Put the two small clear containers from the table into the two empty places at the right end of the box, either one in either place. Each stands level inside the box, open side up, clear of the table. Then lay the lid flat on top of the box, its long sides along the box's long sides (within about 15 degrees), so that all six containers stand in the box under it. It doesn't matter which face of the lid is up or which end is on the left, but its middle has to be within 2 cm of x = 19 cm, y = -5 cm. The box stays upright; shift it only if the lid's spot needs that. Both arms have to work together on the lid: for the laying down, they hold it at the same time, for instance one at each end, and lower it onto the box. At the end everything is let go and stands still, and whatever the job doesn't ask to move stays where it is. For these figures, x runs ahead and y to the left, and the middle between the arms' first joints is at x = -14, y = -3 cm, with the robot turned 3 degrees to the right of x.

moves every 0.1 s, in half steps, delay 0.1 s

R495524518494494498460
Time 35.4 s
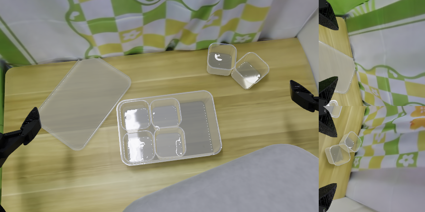C573 R586666320468558575592501538093e589657202 L420664301511556582599502486092e444658184

R488548537488488493460
R480572559483480491460
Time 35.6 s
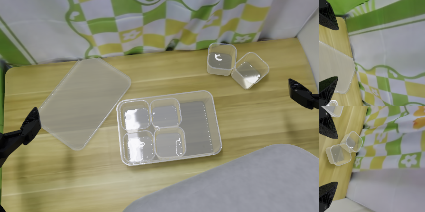C573 R585671324467561572591500542069e593657206 L420664301511556582599502486092e444658184

R475586571479476491460
R473592576477474489463
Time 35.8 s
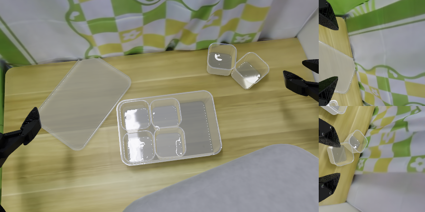C573 R584678329464566566588500547050e597657212 L420664301511556582599502486092e444658184

R471592576477472489473e553474616
R476580567479476491486
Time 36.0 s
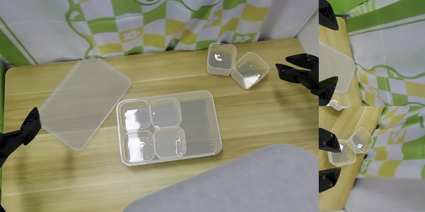C573 R581688336461573556583501556027e603655223 L420664301511556582599502486092e444658184

R484568557481482491500
R483546541486486493500
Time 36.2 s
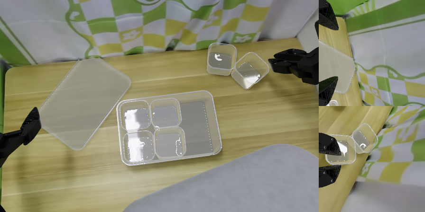C573 R579698344460579546578503563019e606651235 L420664301511556582599502486092e444658184

R488530529492490496500
R493516516496494498500
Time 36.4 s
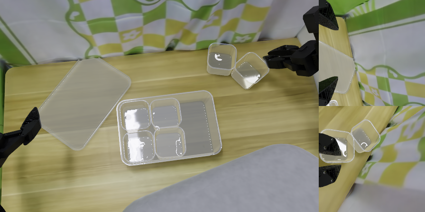C573 R578700346460581542576504565018e607650239 L420664301511556582599502486092e444658184

R498506506
hold
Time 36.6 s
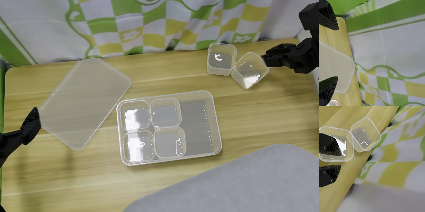C573 R577702348460582541575504566018e607649242 L420664301511556582599502486092e444658184

hold
hold
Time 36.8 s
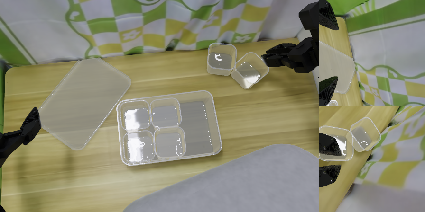C573 R577702348460582541575504566018e607649242 L420664301511556582599502486092e444658184

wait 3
R498514500
R498528498
R498536496
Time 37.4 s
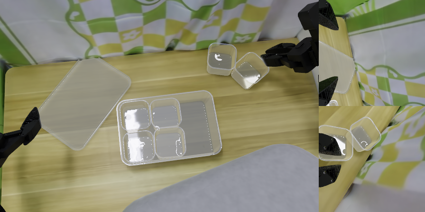C573 R577704348459582541575504566018e606650241 L420664301511556582599502486092e444658184

R500538496
R500530496
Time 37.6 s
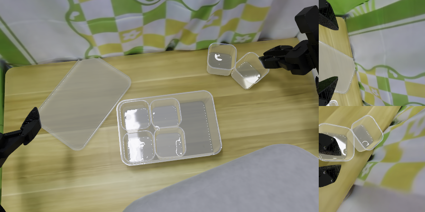C573 R577707348459582541575504567018e605650241 L420664301511556582599502486092e444658184

R500522496
R500512498
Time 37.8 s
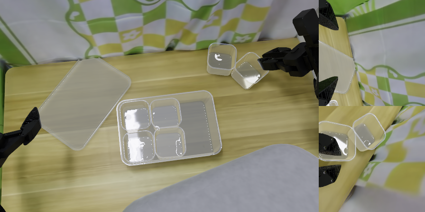C573 R577709348459582541575504566018e605651241 L420664301511556582599502486092e444658184

R500506498
hold
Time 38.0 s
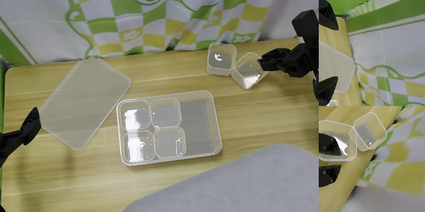C573 R577710348459582541575504566018e605651241 L420664301511556582599502486092e444658184

hold
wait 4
R500500500500500500482
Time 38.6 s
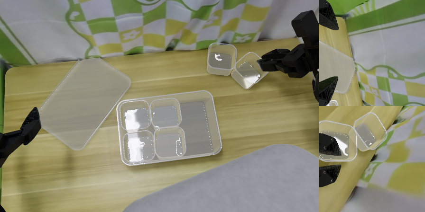C573 R577710348459582541575504566018e605651241 L420664301511556582599502486092e444658184

R500500500500500500482
R500500500500500500489
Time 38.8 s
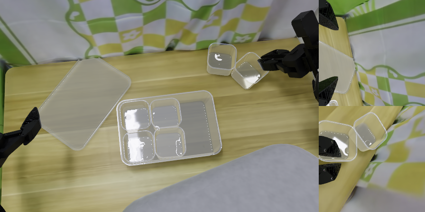C573 R577710348459582541575504566006e605651241 L420664301511556582599502486092e444658184

hold
hold
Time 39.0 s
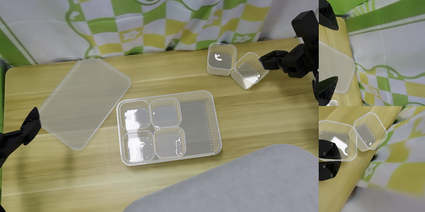C573 R577710348459582541575504566002e605651240 L420664301511556582599502486092e444658184

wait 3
R491480485500494500499
R480460473500488500499
R469438458502478500499
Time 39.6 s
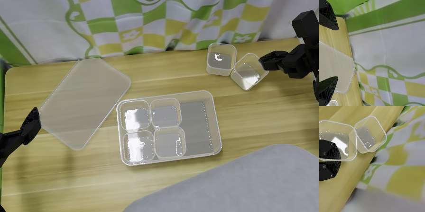C573 R576707346458582539573505568002e606651240 L420664301511556582599502486092e444658184

R459426447500472500499
R452428437500468498499
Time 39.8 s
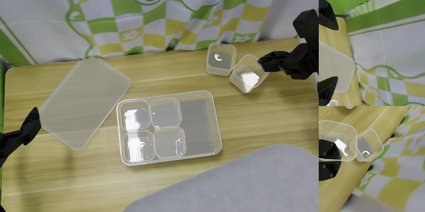C573 R571698340454582534565505576002e610648238 L420664301511556582599502486092e444658184

R444434432502464498499
R431454423500460498499
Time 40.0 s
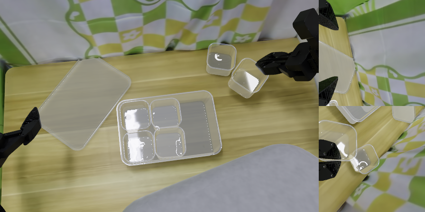C573 R565691333450581529555504584002e614646237 L420664301511556582599502486092e444658184

R425468419500456498499
R415488412500452500499
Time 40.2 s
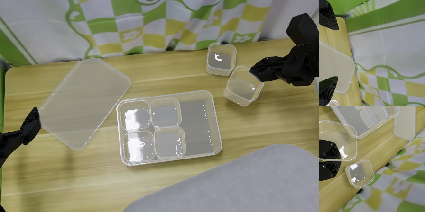C573 R557687325446582521541504591002e617644236 L420664301511556582599502486092e444658184

R413502412500454500499
R409512410498454500499
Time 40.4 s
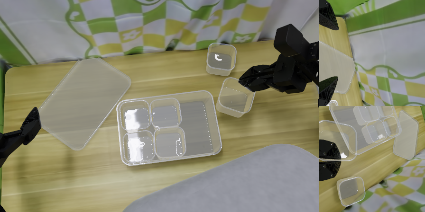C573 R548687316443581512525503597002e618643235 L420664301511556582599502486092e444658184

R409512412498452498499
R423510425500458498499
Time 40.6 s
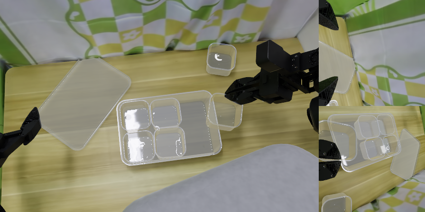C573 R541688309442582504513504599002e618643236 L420664301511556582599502486092e444658184

R432506436500464500499
R453506455500474500499
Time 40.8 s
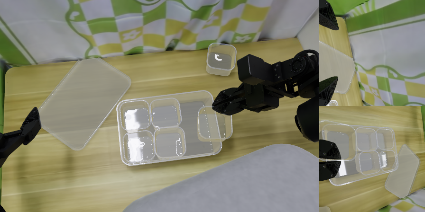C573 R532689300443582494495504600002e618643238 L420664301511556582599502486092e444658184

R466504470500482500499
R483502485500490498499
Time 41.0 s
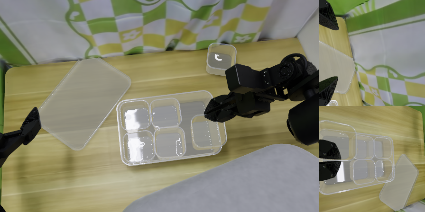C573 R528690297443582490489504599002e617643239 L420664301511556582599502486092e444658184

R494500496
hold
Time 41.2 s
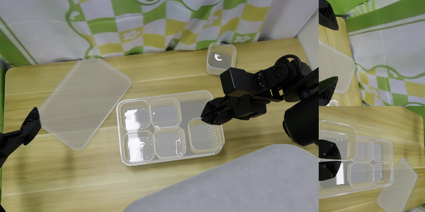C573 R527690296444582489487504599002e617643240 L420664301511556582599502486092e444658184

hold
hold
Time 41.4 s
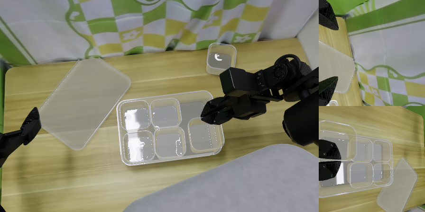C573 R527690296444582489487504599002e616643240 L420664301511556582599502486092e444658184

R500512500
R498526500498502500499
R496548498
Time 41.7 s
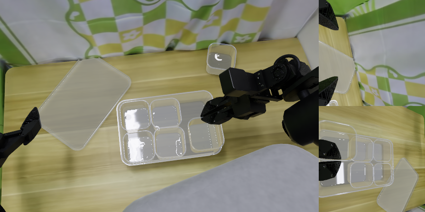C573 R527691297444582490487504599002e616644240 L420664301511556582599502486092e444658184

R496564496
R500566494
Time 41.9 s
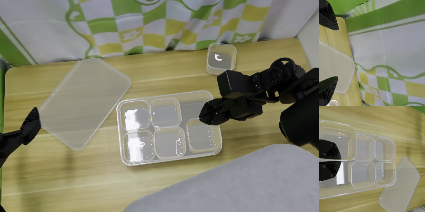C573 R527698297443582490488504599002e615645238 L420664301511556582599502486092e444658184

R502560494
R500546496
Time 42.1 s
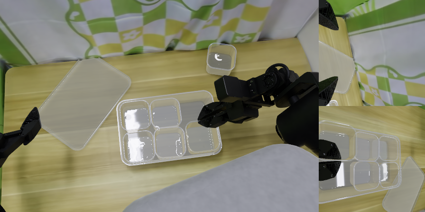C573 R527702297443582490488504599002e615646237 L420664301511556582599502486092e444658184

R500536496
R500524498
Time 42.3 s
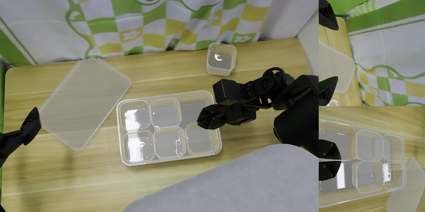C573 R527707297444582489488504599002e614646236 L420664301511556582599502486092e444658184

R500518496
R498508498
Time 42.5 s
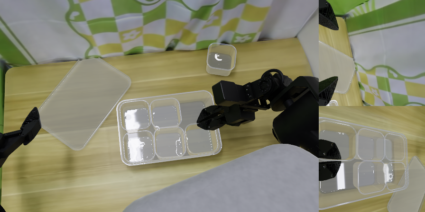C573 R527709297444582489488505599002e614647236 L420664301511556582599502486092e444658184

R498504498
hold
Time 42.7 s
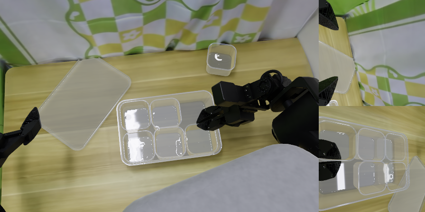C573 R527709297444582489488505599002e614647236 L420664301511556582599502486092e444658184

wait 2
R500500498500500500517
R500500498500500500517
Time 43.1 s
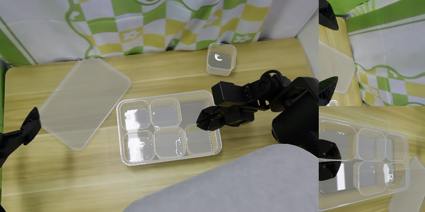C573 R527709297444582489488505599004e614647236 L420664301511556582599502486092e444658184

R500500500500500500514
R500502500500500500506
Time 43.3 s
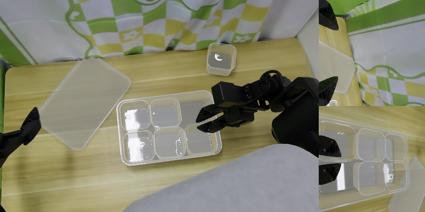C573 R527709296444582489488505599016e614647236 L420664301511556582599502486092e444658184

hold
hold
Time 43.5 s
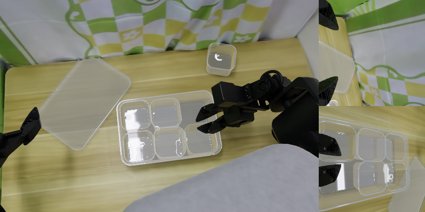C573 R527709297444582489488505599017e614647236 L420664301511556582599502486092e444658184

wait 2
R500476500
R500450500
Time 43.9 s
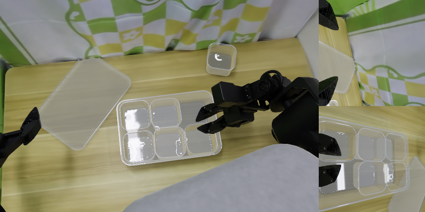C573 R527709296444582489488505599018e614647236 L420664301511556582599502486092e444658184

R504430524502512500500
R509424547502524500500
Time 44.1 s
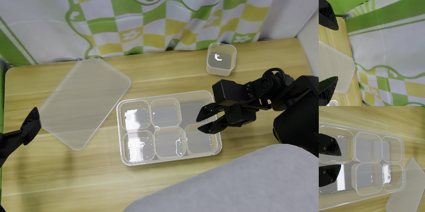C573 R528702297444582490492506599018e614646237 L420664301511556582599502486092e444658184

R512454569504538500500
R515488583506548500500
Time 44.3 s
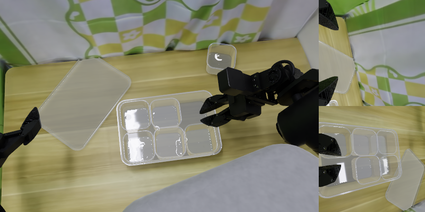C573 R529698302443582496501506600018e613647238 L420664301511556582599502486092e444658184

R517504581504550500500
R517508579502550500500
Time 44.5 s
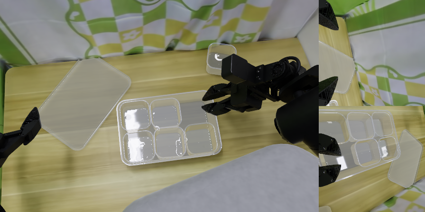C573 R530697311444582508519503598018e610649238 L420664301511556582599502486092e444658184

R515508581502550500500
R517504583504550500500
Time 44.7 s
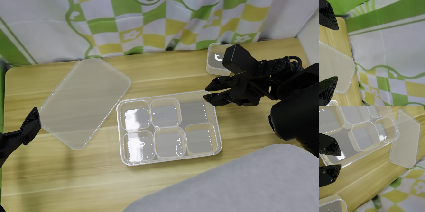C573 R532699319447583519537503593018e605652238 L420664301511556582599502486092e444658184

R517504585504550500500
R517504583502550500500
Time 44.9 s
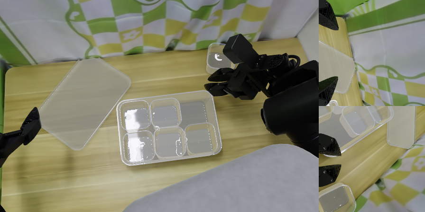C573 R534700327452583530554501584018e598654239 L420664301511556582599502486092e444658184

R513504573502542500500
R510502565502536502500
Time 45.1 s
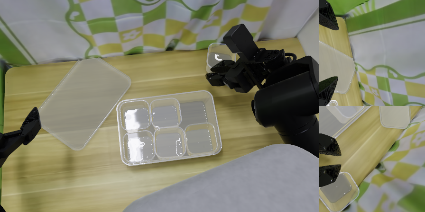C573 R536701337460582540570500571018e589657241 L420664301511556582599502486092e444658184

R509500547502528502500
R506498532502520500500
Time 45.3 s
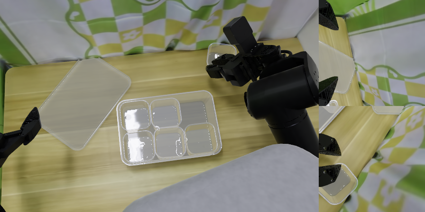C573 R537702341463582543576500565018e584657242 L420664301511556582599502486092e444658184

R505498516500510500500
R501496508
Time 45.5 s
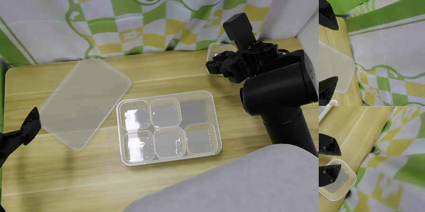C573 R538702343466582546580500560018e581658243 L420664301511556582599502486092e444658184

R504496504
hold
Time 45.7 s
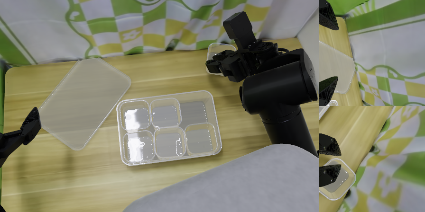C573 R538702344466582546580500560018e581658243 L420664301511556582599502486092e444658184

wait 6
R498516502500502500500
R498530502500506500500
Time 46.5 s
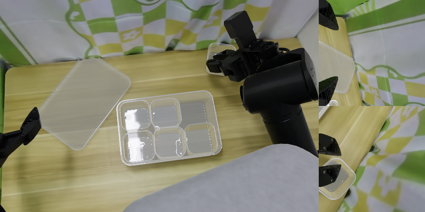C573 R538702345466582547580499559018e580658243 L420664301511556582599502486092e444658184

R496540496
R498540494
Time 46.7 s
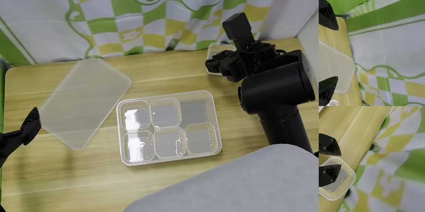C573 R538704345467582547581500558018e579658242 L420664301511556582599502486092e444658184

R500532496
R500524494
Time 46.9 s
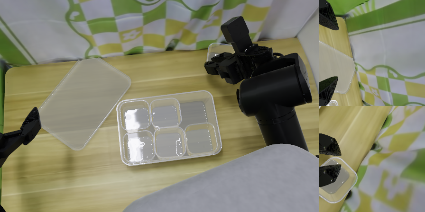C573 R538708345467582547582500558018e577659240 L420664301511556582599502486092e444658184

R498512496e510500497
R498508496e512500499
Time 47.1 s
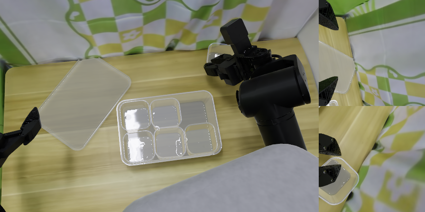C573 R537710344467582547582501558018e578659240 L420664301511556582599502486092e444658184

hold
hold
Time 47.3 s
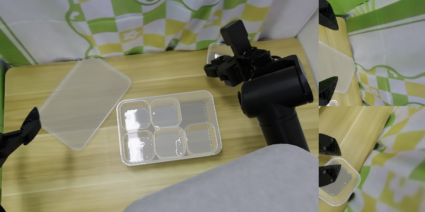C573 R538710344467582547582500558018e579659240 L420664301511556582599502486092e444658184

hold
R498500500502500500482
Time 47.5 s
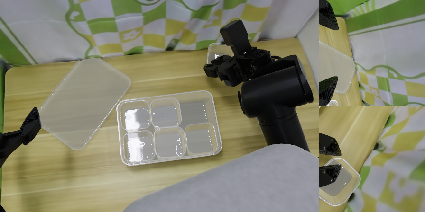C573 R538710344467582547582500558018e579659240 L420664301511556582599502486092e444658184

R500500500502500500482
R500502498500500500489
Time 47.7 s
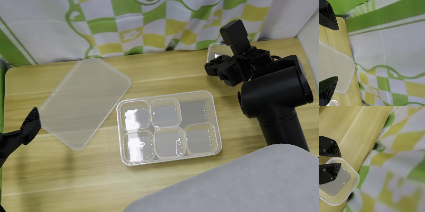C573 R538710344467582547582500558002e579659240 L420664301511556582599502486092e444658184

hold
hold
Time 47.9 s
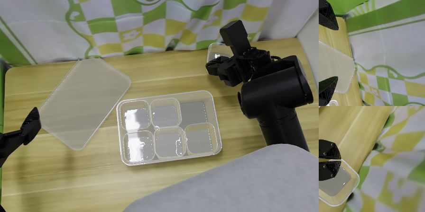C573 R538710344467582547582500558001e579659240 L420664301511556582599502486092e444658184

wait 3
R495478486500498500499
R490454473500496500499
R476424460502490500499
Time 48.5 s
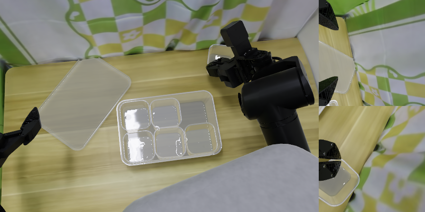C573 R537706341466582546581500558001e580659240 L420664301511556582599502486092e444658184

R471410448502486500499
R462414433504482500499
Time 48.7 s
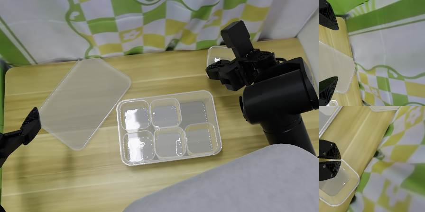C573 R535700336465583544580501560001e582658240 L420664301511556582599502486092e444658184

R455430417504482500499
R439460382500478500499e464518436
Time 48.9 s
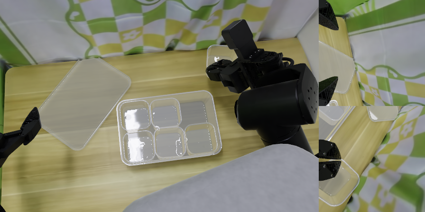C573 R533691330463582544576499565001e580659237 L420664301511556582599502486092e444658184

R431476361500474500499e483516423
R436498374498474502499
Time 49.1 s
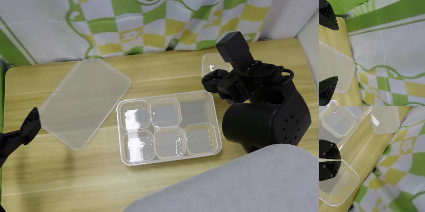C573 R526688316460582541570499571001e578661231 L420664301511556582599502486092e444658184

R452510401498480502499
R472510434500488500499
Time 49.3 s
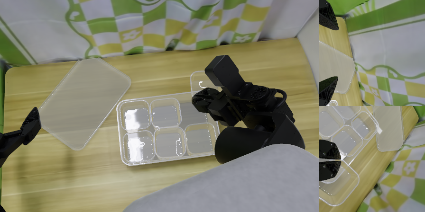C573 R521689306456582537565500576001e578661224 L420664301511556582599502486092e444658184

R479506451500490500499e483502445
R490502475e484500465
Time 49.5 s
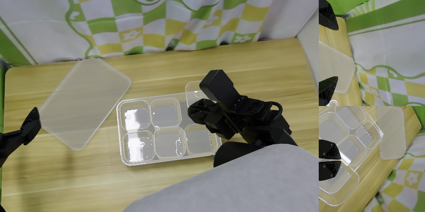C573 R519690301455582536562499579001e577661219 L420664301511556582599502486092e444658184

R495502490
hold
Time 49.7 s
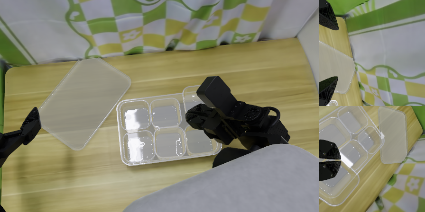C573 R518690300455582535562500579001e576662217 L420664301511556582599502486092e444658184

hold
R500512504504500498499
R498526504506502496499
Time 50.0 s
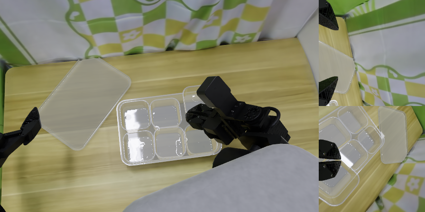C573 R518691301455582537562498579001e576661215 L420664301511556582599502486092e444658184

R498546496
R498560496
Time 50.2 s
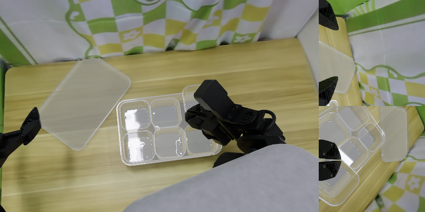C573 R518695301456581538562496579001e574661211 L420664301511556582599502486092e444658184

R506564496
R506558496e515496483
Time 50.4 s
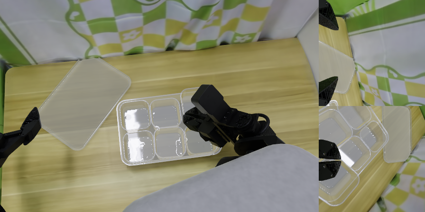C573 R518701301456581538562497579001e574661207 L420664301511556582599502486092e444658184

R504544496e526498498
R506532500
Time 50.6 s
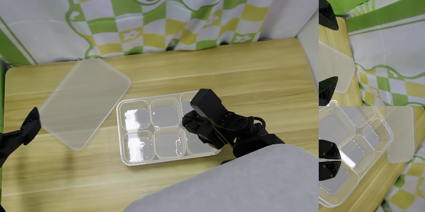C573 R518705301456581538562497578001e575660205 L420664301511556582599502486092e444658184

R502522500
R502516498
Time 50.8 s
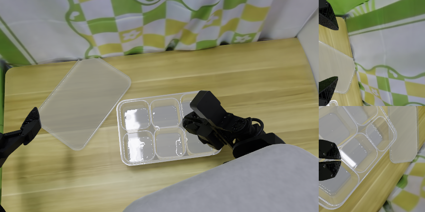C573 R518709301456582538562497578001e576660205 L420664301511556582599502486092e444658184

R500508500e519500511
Re521502515
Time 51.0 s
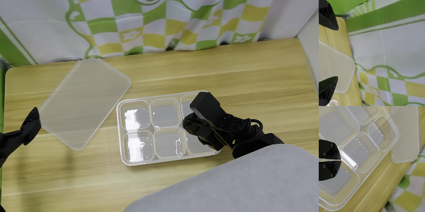C573 R518709301456581538563498578001e577660205 L420664301511556582599502486092e444658184

hold
hold
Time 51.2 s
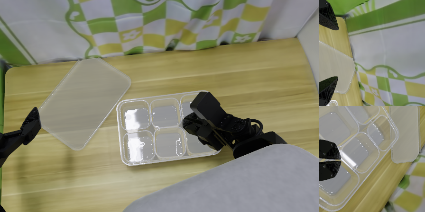C573 R518709301456581538562497578001e578660206 L420664301511556582599502486092e444658184

hold
hold
R502500500500500498514 L497516508496504502460
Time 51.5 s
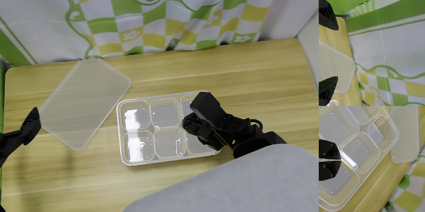C573 R518709301456582538562497578001e579660206 L420664301511556582599502486092e443658185

R502500500500500498509 L495534514492510501460
R500476500500500500506 L493552522490516503460
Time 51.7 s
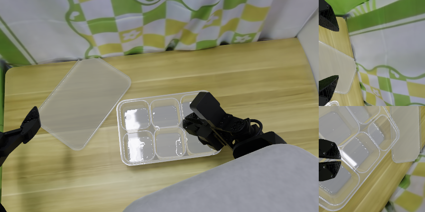C573 R518710301457582538562497578006e579660206 L419666302512558581599502484081e442657185

R498452500e524504540 L488564525488518505460
R499424492502488500500e550500561 L490570527484518505463
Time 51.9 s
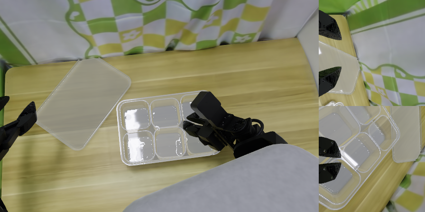C573 R519707300457582537563498578009e580660208 L418672304516561578598503478052e438657186

R501408482502478500500 L490568529484518505473e436484526
R508424468504464502500 L490566529486520505486
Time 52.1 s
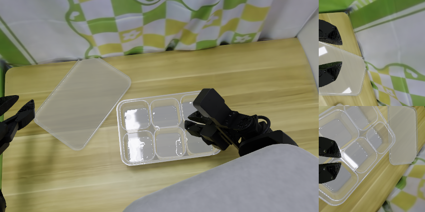C573 R520698297455583533557499582009e588660216 L418680308521566572595503470024e430655189

R511448455504454502500 L484568527486518505495
R523468445500454500500 L488570527484518505500
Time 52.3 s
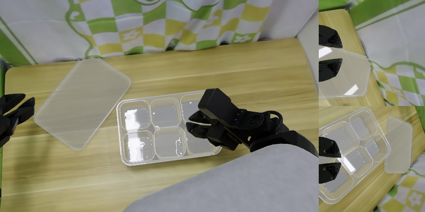C573 R520692293448582526542498591009e597657219 L416687311524570567593503463021e425653192

R523472445498454500500e559474486 L490568527484520505500
R527474446498456498500e553474483 L490568527486520505500
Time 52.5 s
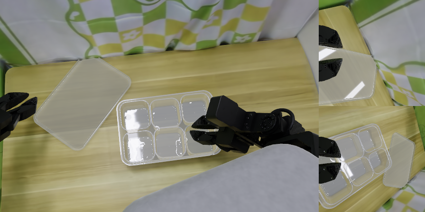C573 R521689288445582518529499596009e602655219 L415693313526573563591503459020e421652195

R527476446498456498500 L488568527486518505500
R523478453500460500500 L491560523486516503500
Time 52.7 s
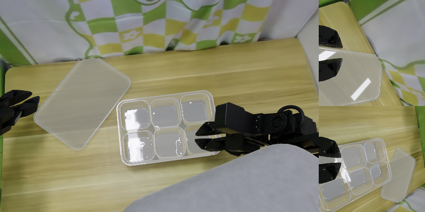C573 R523687282443582507512499599009e608652218 L414699315529577557588502452020e417650200

R522480463500468500500 L491550521488514503500
R516486471498478500500 L493536516492510503500
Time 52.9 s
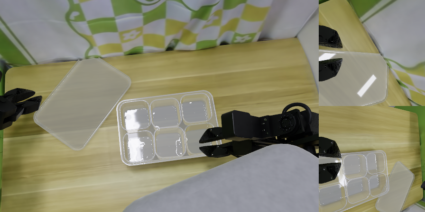C573 R526684276443582497495500600009e613649218 L413706318532580551584501446020e414649206

R511490481500484500500 L495526510494508502500
R505494488500492500500e519486509 L498512504
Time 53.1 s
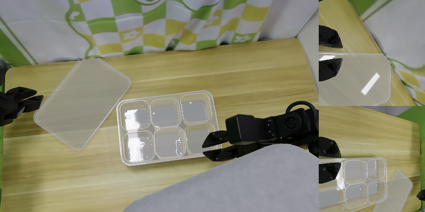C573 R527683274443582494489500599009e615648218 L412709319533581548583500444020e413648208

R502498496e515490509 L498504502
hold
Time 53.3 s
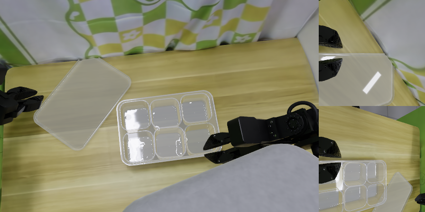C573 R527683274443582493488500599009e617647218 L412710320533582548583500444020e413648209

hold
hold
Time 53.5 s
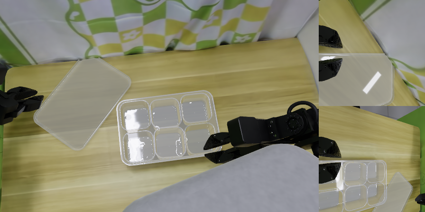C573 R527683273443582493488500599009e617646218 L412710320533582547583500444020e413648209

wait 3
L500514500
L498528498
L498544498
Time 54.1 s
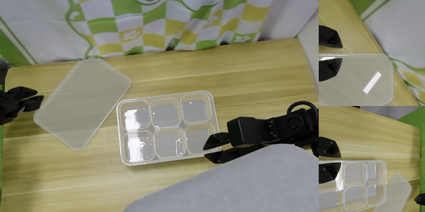C573 R527683273443582493488500599009e617646219 L412711320533582547582500443020e413648209

L500554496
L502546496
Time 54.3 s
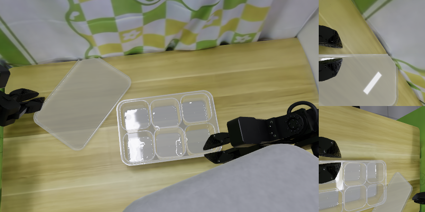C573 R527683273443582493488500599009e617646219 L411716320533582548582500443020e414648209

L502530498498498500500
L500516502
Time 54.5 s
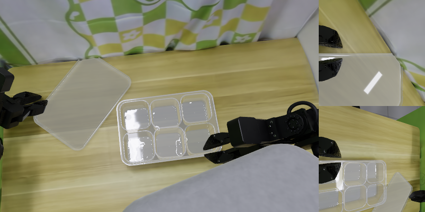C573 R527683273443582493488500599009e617646219 L411720319532582547583500444020e415649210

L502512502
L502508500
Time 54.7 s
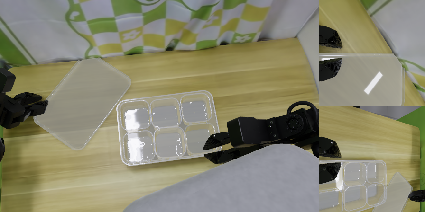C573 R527683273443582493488500599009e617646219 L411721319532582547583500444020e415649210

L502504500
hold
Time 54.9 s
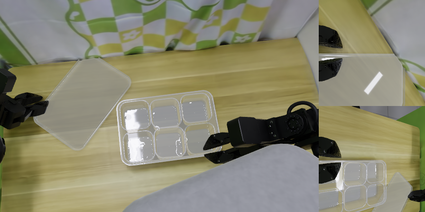C573 R527683273443582493488500599009e617646219 L411722319532582547583499444020e415649210

hold
R500500500500500500511 L500502500502498500480
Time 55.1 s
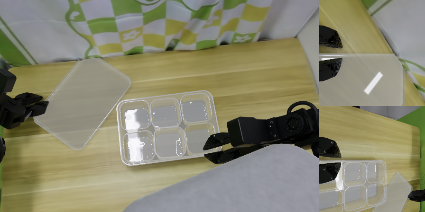C573 R527683273443582493488500599009e617646219 L411722319532582547583499444020e416650210

R500500500500500500511 L500502500502498500480
R500500500500500500508 L500500500500500500487
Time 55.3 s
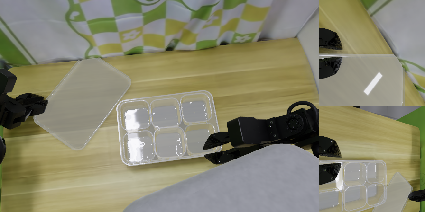C573 R527683273443582493488500599014e617646219 L411722319532582548583500444007e416650210

hold
hold
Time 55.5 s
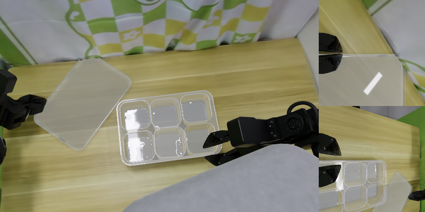C573 R527683273443582493488500599019e617646219 L412722319532582548583500444001e416650210

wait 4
L495480486
L490460471
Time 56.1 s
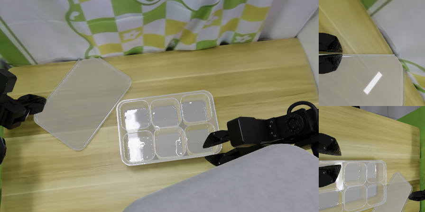C573 R527683273443582493488500599019e617646219 L411721319532582547583500444001e416649209

L490428475
L493404486
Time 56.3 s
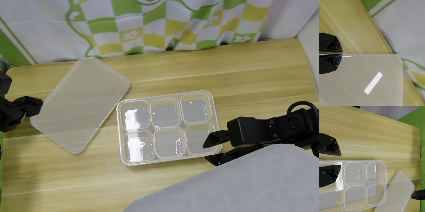C573 R527683273443582493488500599019e617646219 L411716316532582547583499444001e414648206

Re509492509 L508390499502504500500
Re511492511 L518392503502506502500
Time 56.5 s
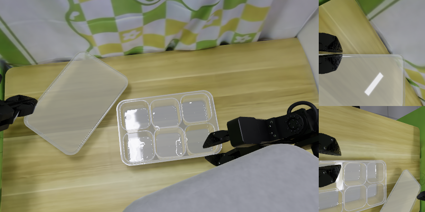C573 R527683273443582493488500599019e618646219 L411704314533582546583499444001e411646205

L562422506502520500500
L596446510504532500500
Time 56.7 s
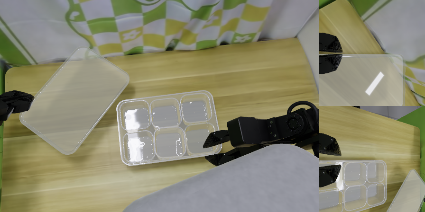C573 R527683274443582493488500599019e618646220 L415695315535582545579500439001e408644206

L620480504500538500500
L624494504500538500500
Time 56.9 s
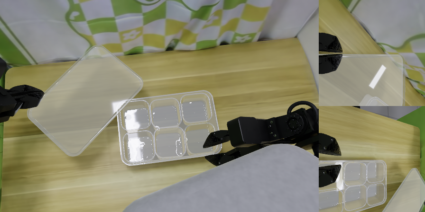C573 R527683273443582493488500599019e618646220 L427692315541582540571500429001e407643208

L628500504500540500500
L628498506500540500500
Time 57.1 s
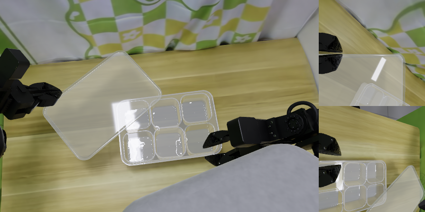C573 R527683273443582493488500599019e618645220 L437692315545582536563499422001e407643211

L628498506502540500500
L628498506502540500500
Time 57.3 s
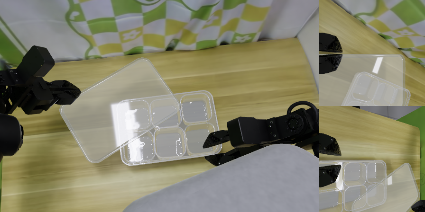C573 R527683273443582493488500599019e618645220 L452692316550582528548500413001e409643217

L630500502500540500500
L628500504500540500500
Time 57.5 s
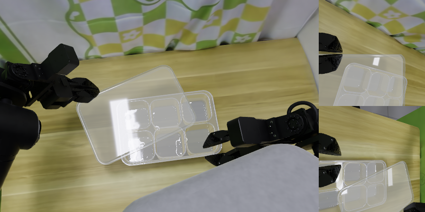C573 R527683273443582493488500599019e618645220 L465692316553582520536500407001e411644223

L614500505500536498500
Re508494506 L600500504500530498500
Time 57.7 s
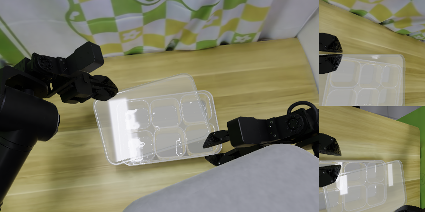C573 R527683273443582493488500599019e619645220 L474692316555582515526500403001e413644228

Re508494506 L570498504500520500500
L552498501500516500500
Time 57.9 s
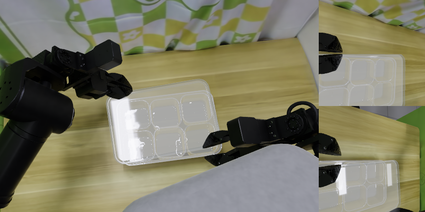C573 R527683273443582493488500599019e619645220 L484692317557582508515500401001e417644234

L526498502500508500500
L512500501
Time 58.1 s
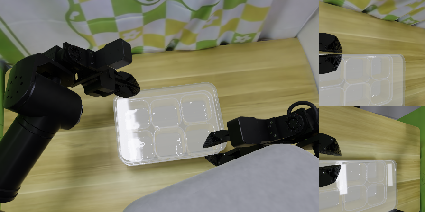C573 R527683274443582493488500599019e619645220 L487692317557582507512500401001e418644236

hold
hold
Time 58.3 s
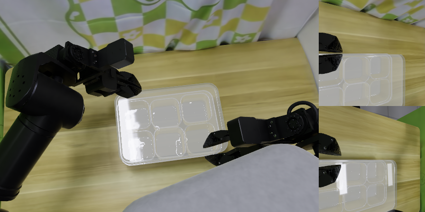C573 R527683273443582493488500599019e619645220 L487692317557582507512500401001e418644236

hold
hold
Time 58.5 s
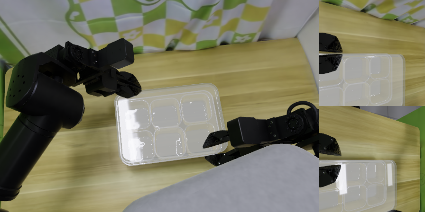C573 R527683273443582493488500599019e619645220 L487692317557582507512500401001e418644236

hold
hold
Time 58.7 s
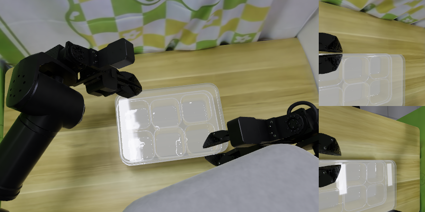C573 R527683273443582493488500599019e619645220 L487692317557582507512500401001e418644236

hold
R502512500
R504522500
R508534499
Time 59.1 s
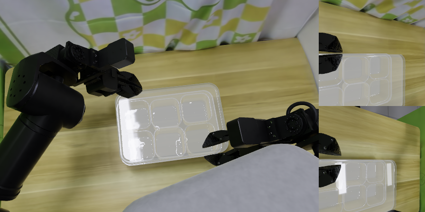C573 R527685274443582494488499599019e620644219 L487692317557582507512500401001e418644236

R508538499
R506534496
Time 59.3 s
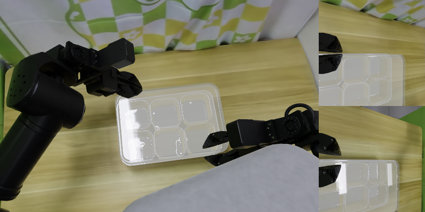C573 R528687274443582494488499599019e620644218 L487692317557582507512500401001e418644236

R504526498
R502516498
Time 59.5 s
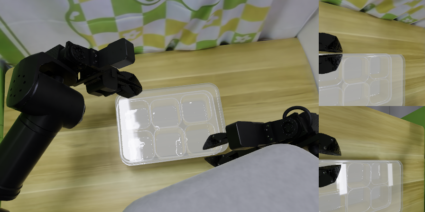C573 R528691273443582493488499599019e620644216 L487692317557582507512500401001e418644236

R502510500
R500506500
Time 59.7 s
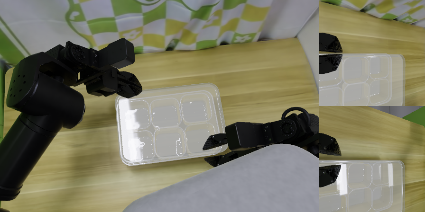C573 R528692273443582493488500599019e620644216 L487692317557582507512500401001e418644236

hold
hold
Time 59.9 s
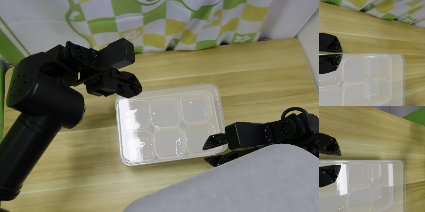C573 R528692274443582493488500599019e620644216 L487692317557582507512500401001e418644236

hold
R500502498500500500481
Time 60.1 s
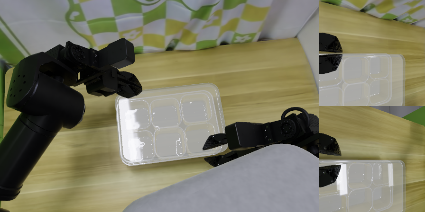C573 R528692273443582493488500599019e620644216 L487692317557582507512500401001e418644236

R500500500500500500481
R500500500500500500488
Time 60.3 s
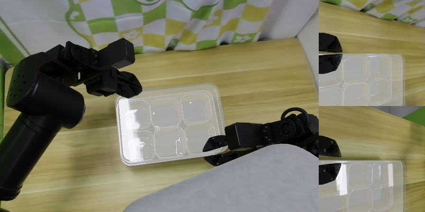C573 R528692273443582493488500599007e620644216 L487692317557582507512500401001e418644236

hold
hold
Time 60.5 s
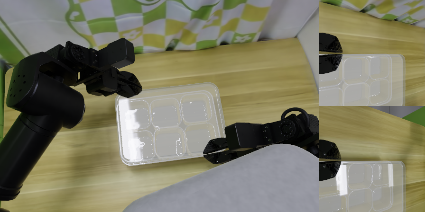C573 R528692273443582493488500599001e620644215 L487692317557582507512500401001e418644236

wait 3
R500510502 L498510500
R498520502 L498520500
R498530500 L496532498
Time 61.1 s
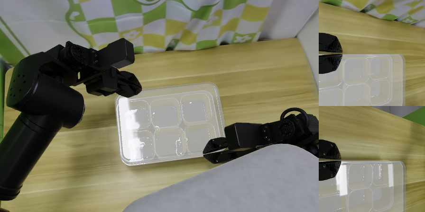C573 R528694274443582493488499599001e619644215 L487694318557582507512500401001e419645236

R496538498 L496540498
R496538498 L496542498
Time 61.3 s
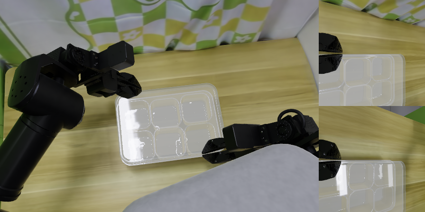C573 R528697274443582494488499599001e619645215 L487696318557582507512501401001e419645235

R496536498 L496540496
R498530498 L498532496
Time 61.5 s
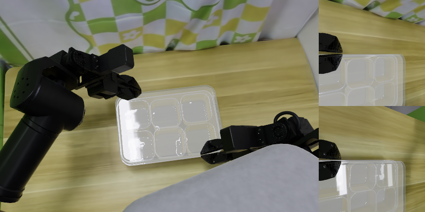C573 R527700274443582494488499599001e618645214 L486700318557582507512500401001e419646235

R500522498 L500526496
R500514498 L500518498
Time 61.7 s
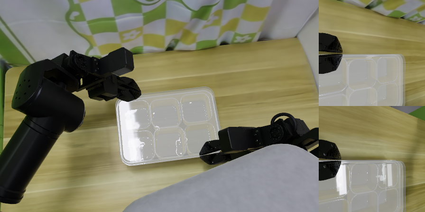C573 R527703274443582493488500599001e618645214 L486703318557582507512500401001e420646234

R500510498 L500514496
R500506498 L500510498
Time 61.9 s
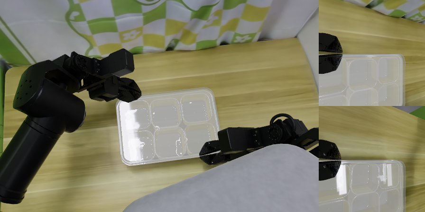C573 R527705274443582493488500599001e618645213 L486704318557582507512500401001e420647234

L500506498
L500504498
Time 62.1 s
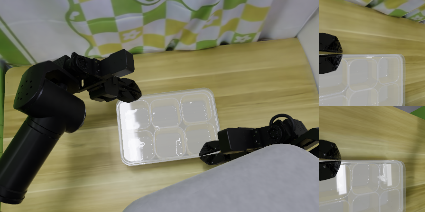C573 R527705274443582493488500599001e618645213 L486705318557582507512500401001e420647234

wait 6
R500498500500500500514 L500500498500500500514
R500496500500500500514 L500496498500500500514
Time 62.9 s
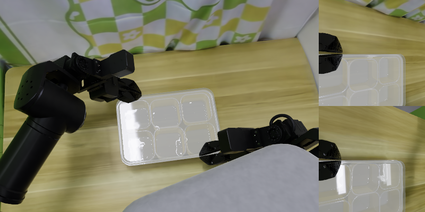C573 R527705274443582493488500599002e618645213 L486705318557582507512500401001e420647234

R500476500500500500511 L498474500500500500511
R502454500 L494452504500500500505
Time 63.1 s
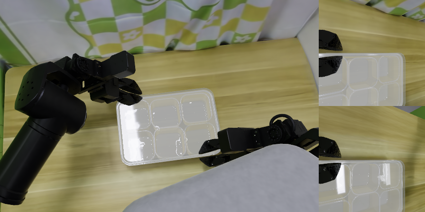C573 R527703273443582493488501599012e618645213 L487704316557582505511499401012e420647234

R524432508 L470428506
R545420513 L448416505
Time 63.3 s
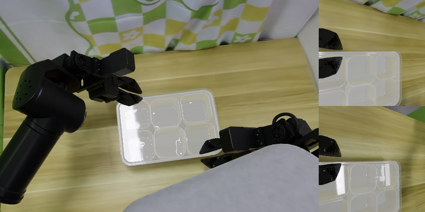C573 R529697273443582493488500599013e620644214 L486698315557582504510498401013e418645234

R557432516 L438424504
R555446514 L440438502
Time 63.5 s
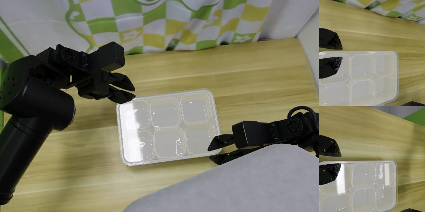C573 R534690274442581493488500599013e623641214 L480690315557582505511498401013e414643233

R543462511 L452456503
R532472508 L464470504
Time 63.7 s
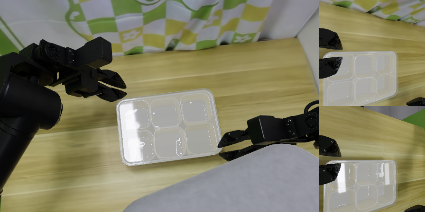C573 R538686275443582493488500599013e624640213 L476687315557582505511499401013e412641232

R516486503 L482482503
R506496500 L490490505
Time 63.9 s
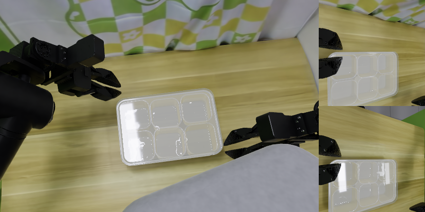C573 R541684276443582494488500599013e625638212 L474684314557582505511499401013e410640232

L494496504
L494496504
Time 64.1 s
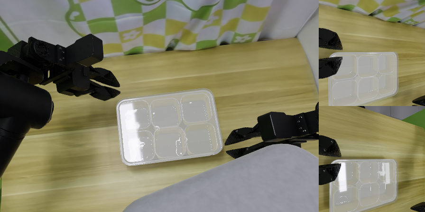C573 R541684276443582494488500599013e625638212 L474684314557582505511499401013e410640232

L494496504
L494494506
L496496504
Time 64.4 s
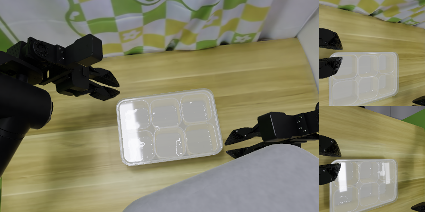C573 R541684276443582494488500599013e625638212 L473684314557582506511499401013e410640232

L498498502
hold
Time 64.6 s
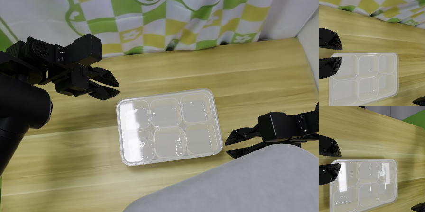C573 R541684276443582494488500599013e625638212 L473684315557582506511499401013e410640232

hold
hold
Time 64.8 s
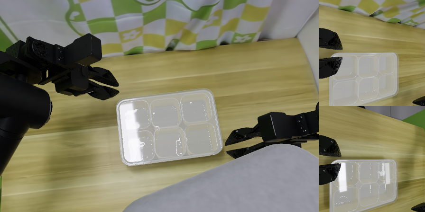C573 R541684276443582493488500599013e625638212 L473684315557582506511499401013e410640232

hold
hold
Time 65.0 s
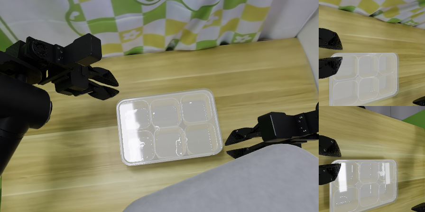C573 R541684276443582493488500599013e625638212 L473684315557582506511499401013e410640232

hold
hold
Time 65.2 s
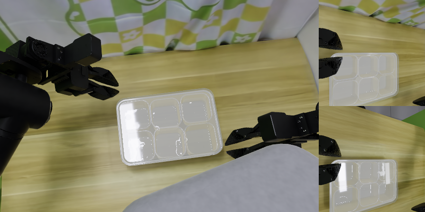C573 R541684276443582493488500599013e625638212 L473684315557582506511499401013e410640232

hold
hold
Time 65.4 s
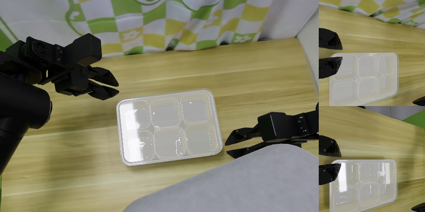C573 R541684276443582493488500599013e625638212 L473684315557582506511499401013e410640232

hold
hold
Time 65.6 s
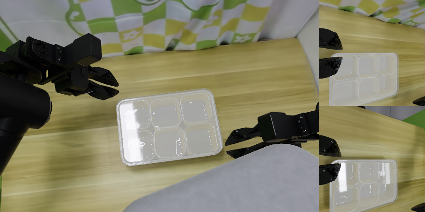C573 R541684276443582493488500599013e625638212 L473684315557582506511500401013e410640232

done
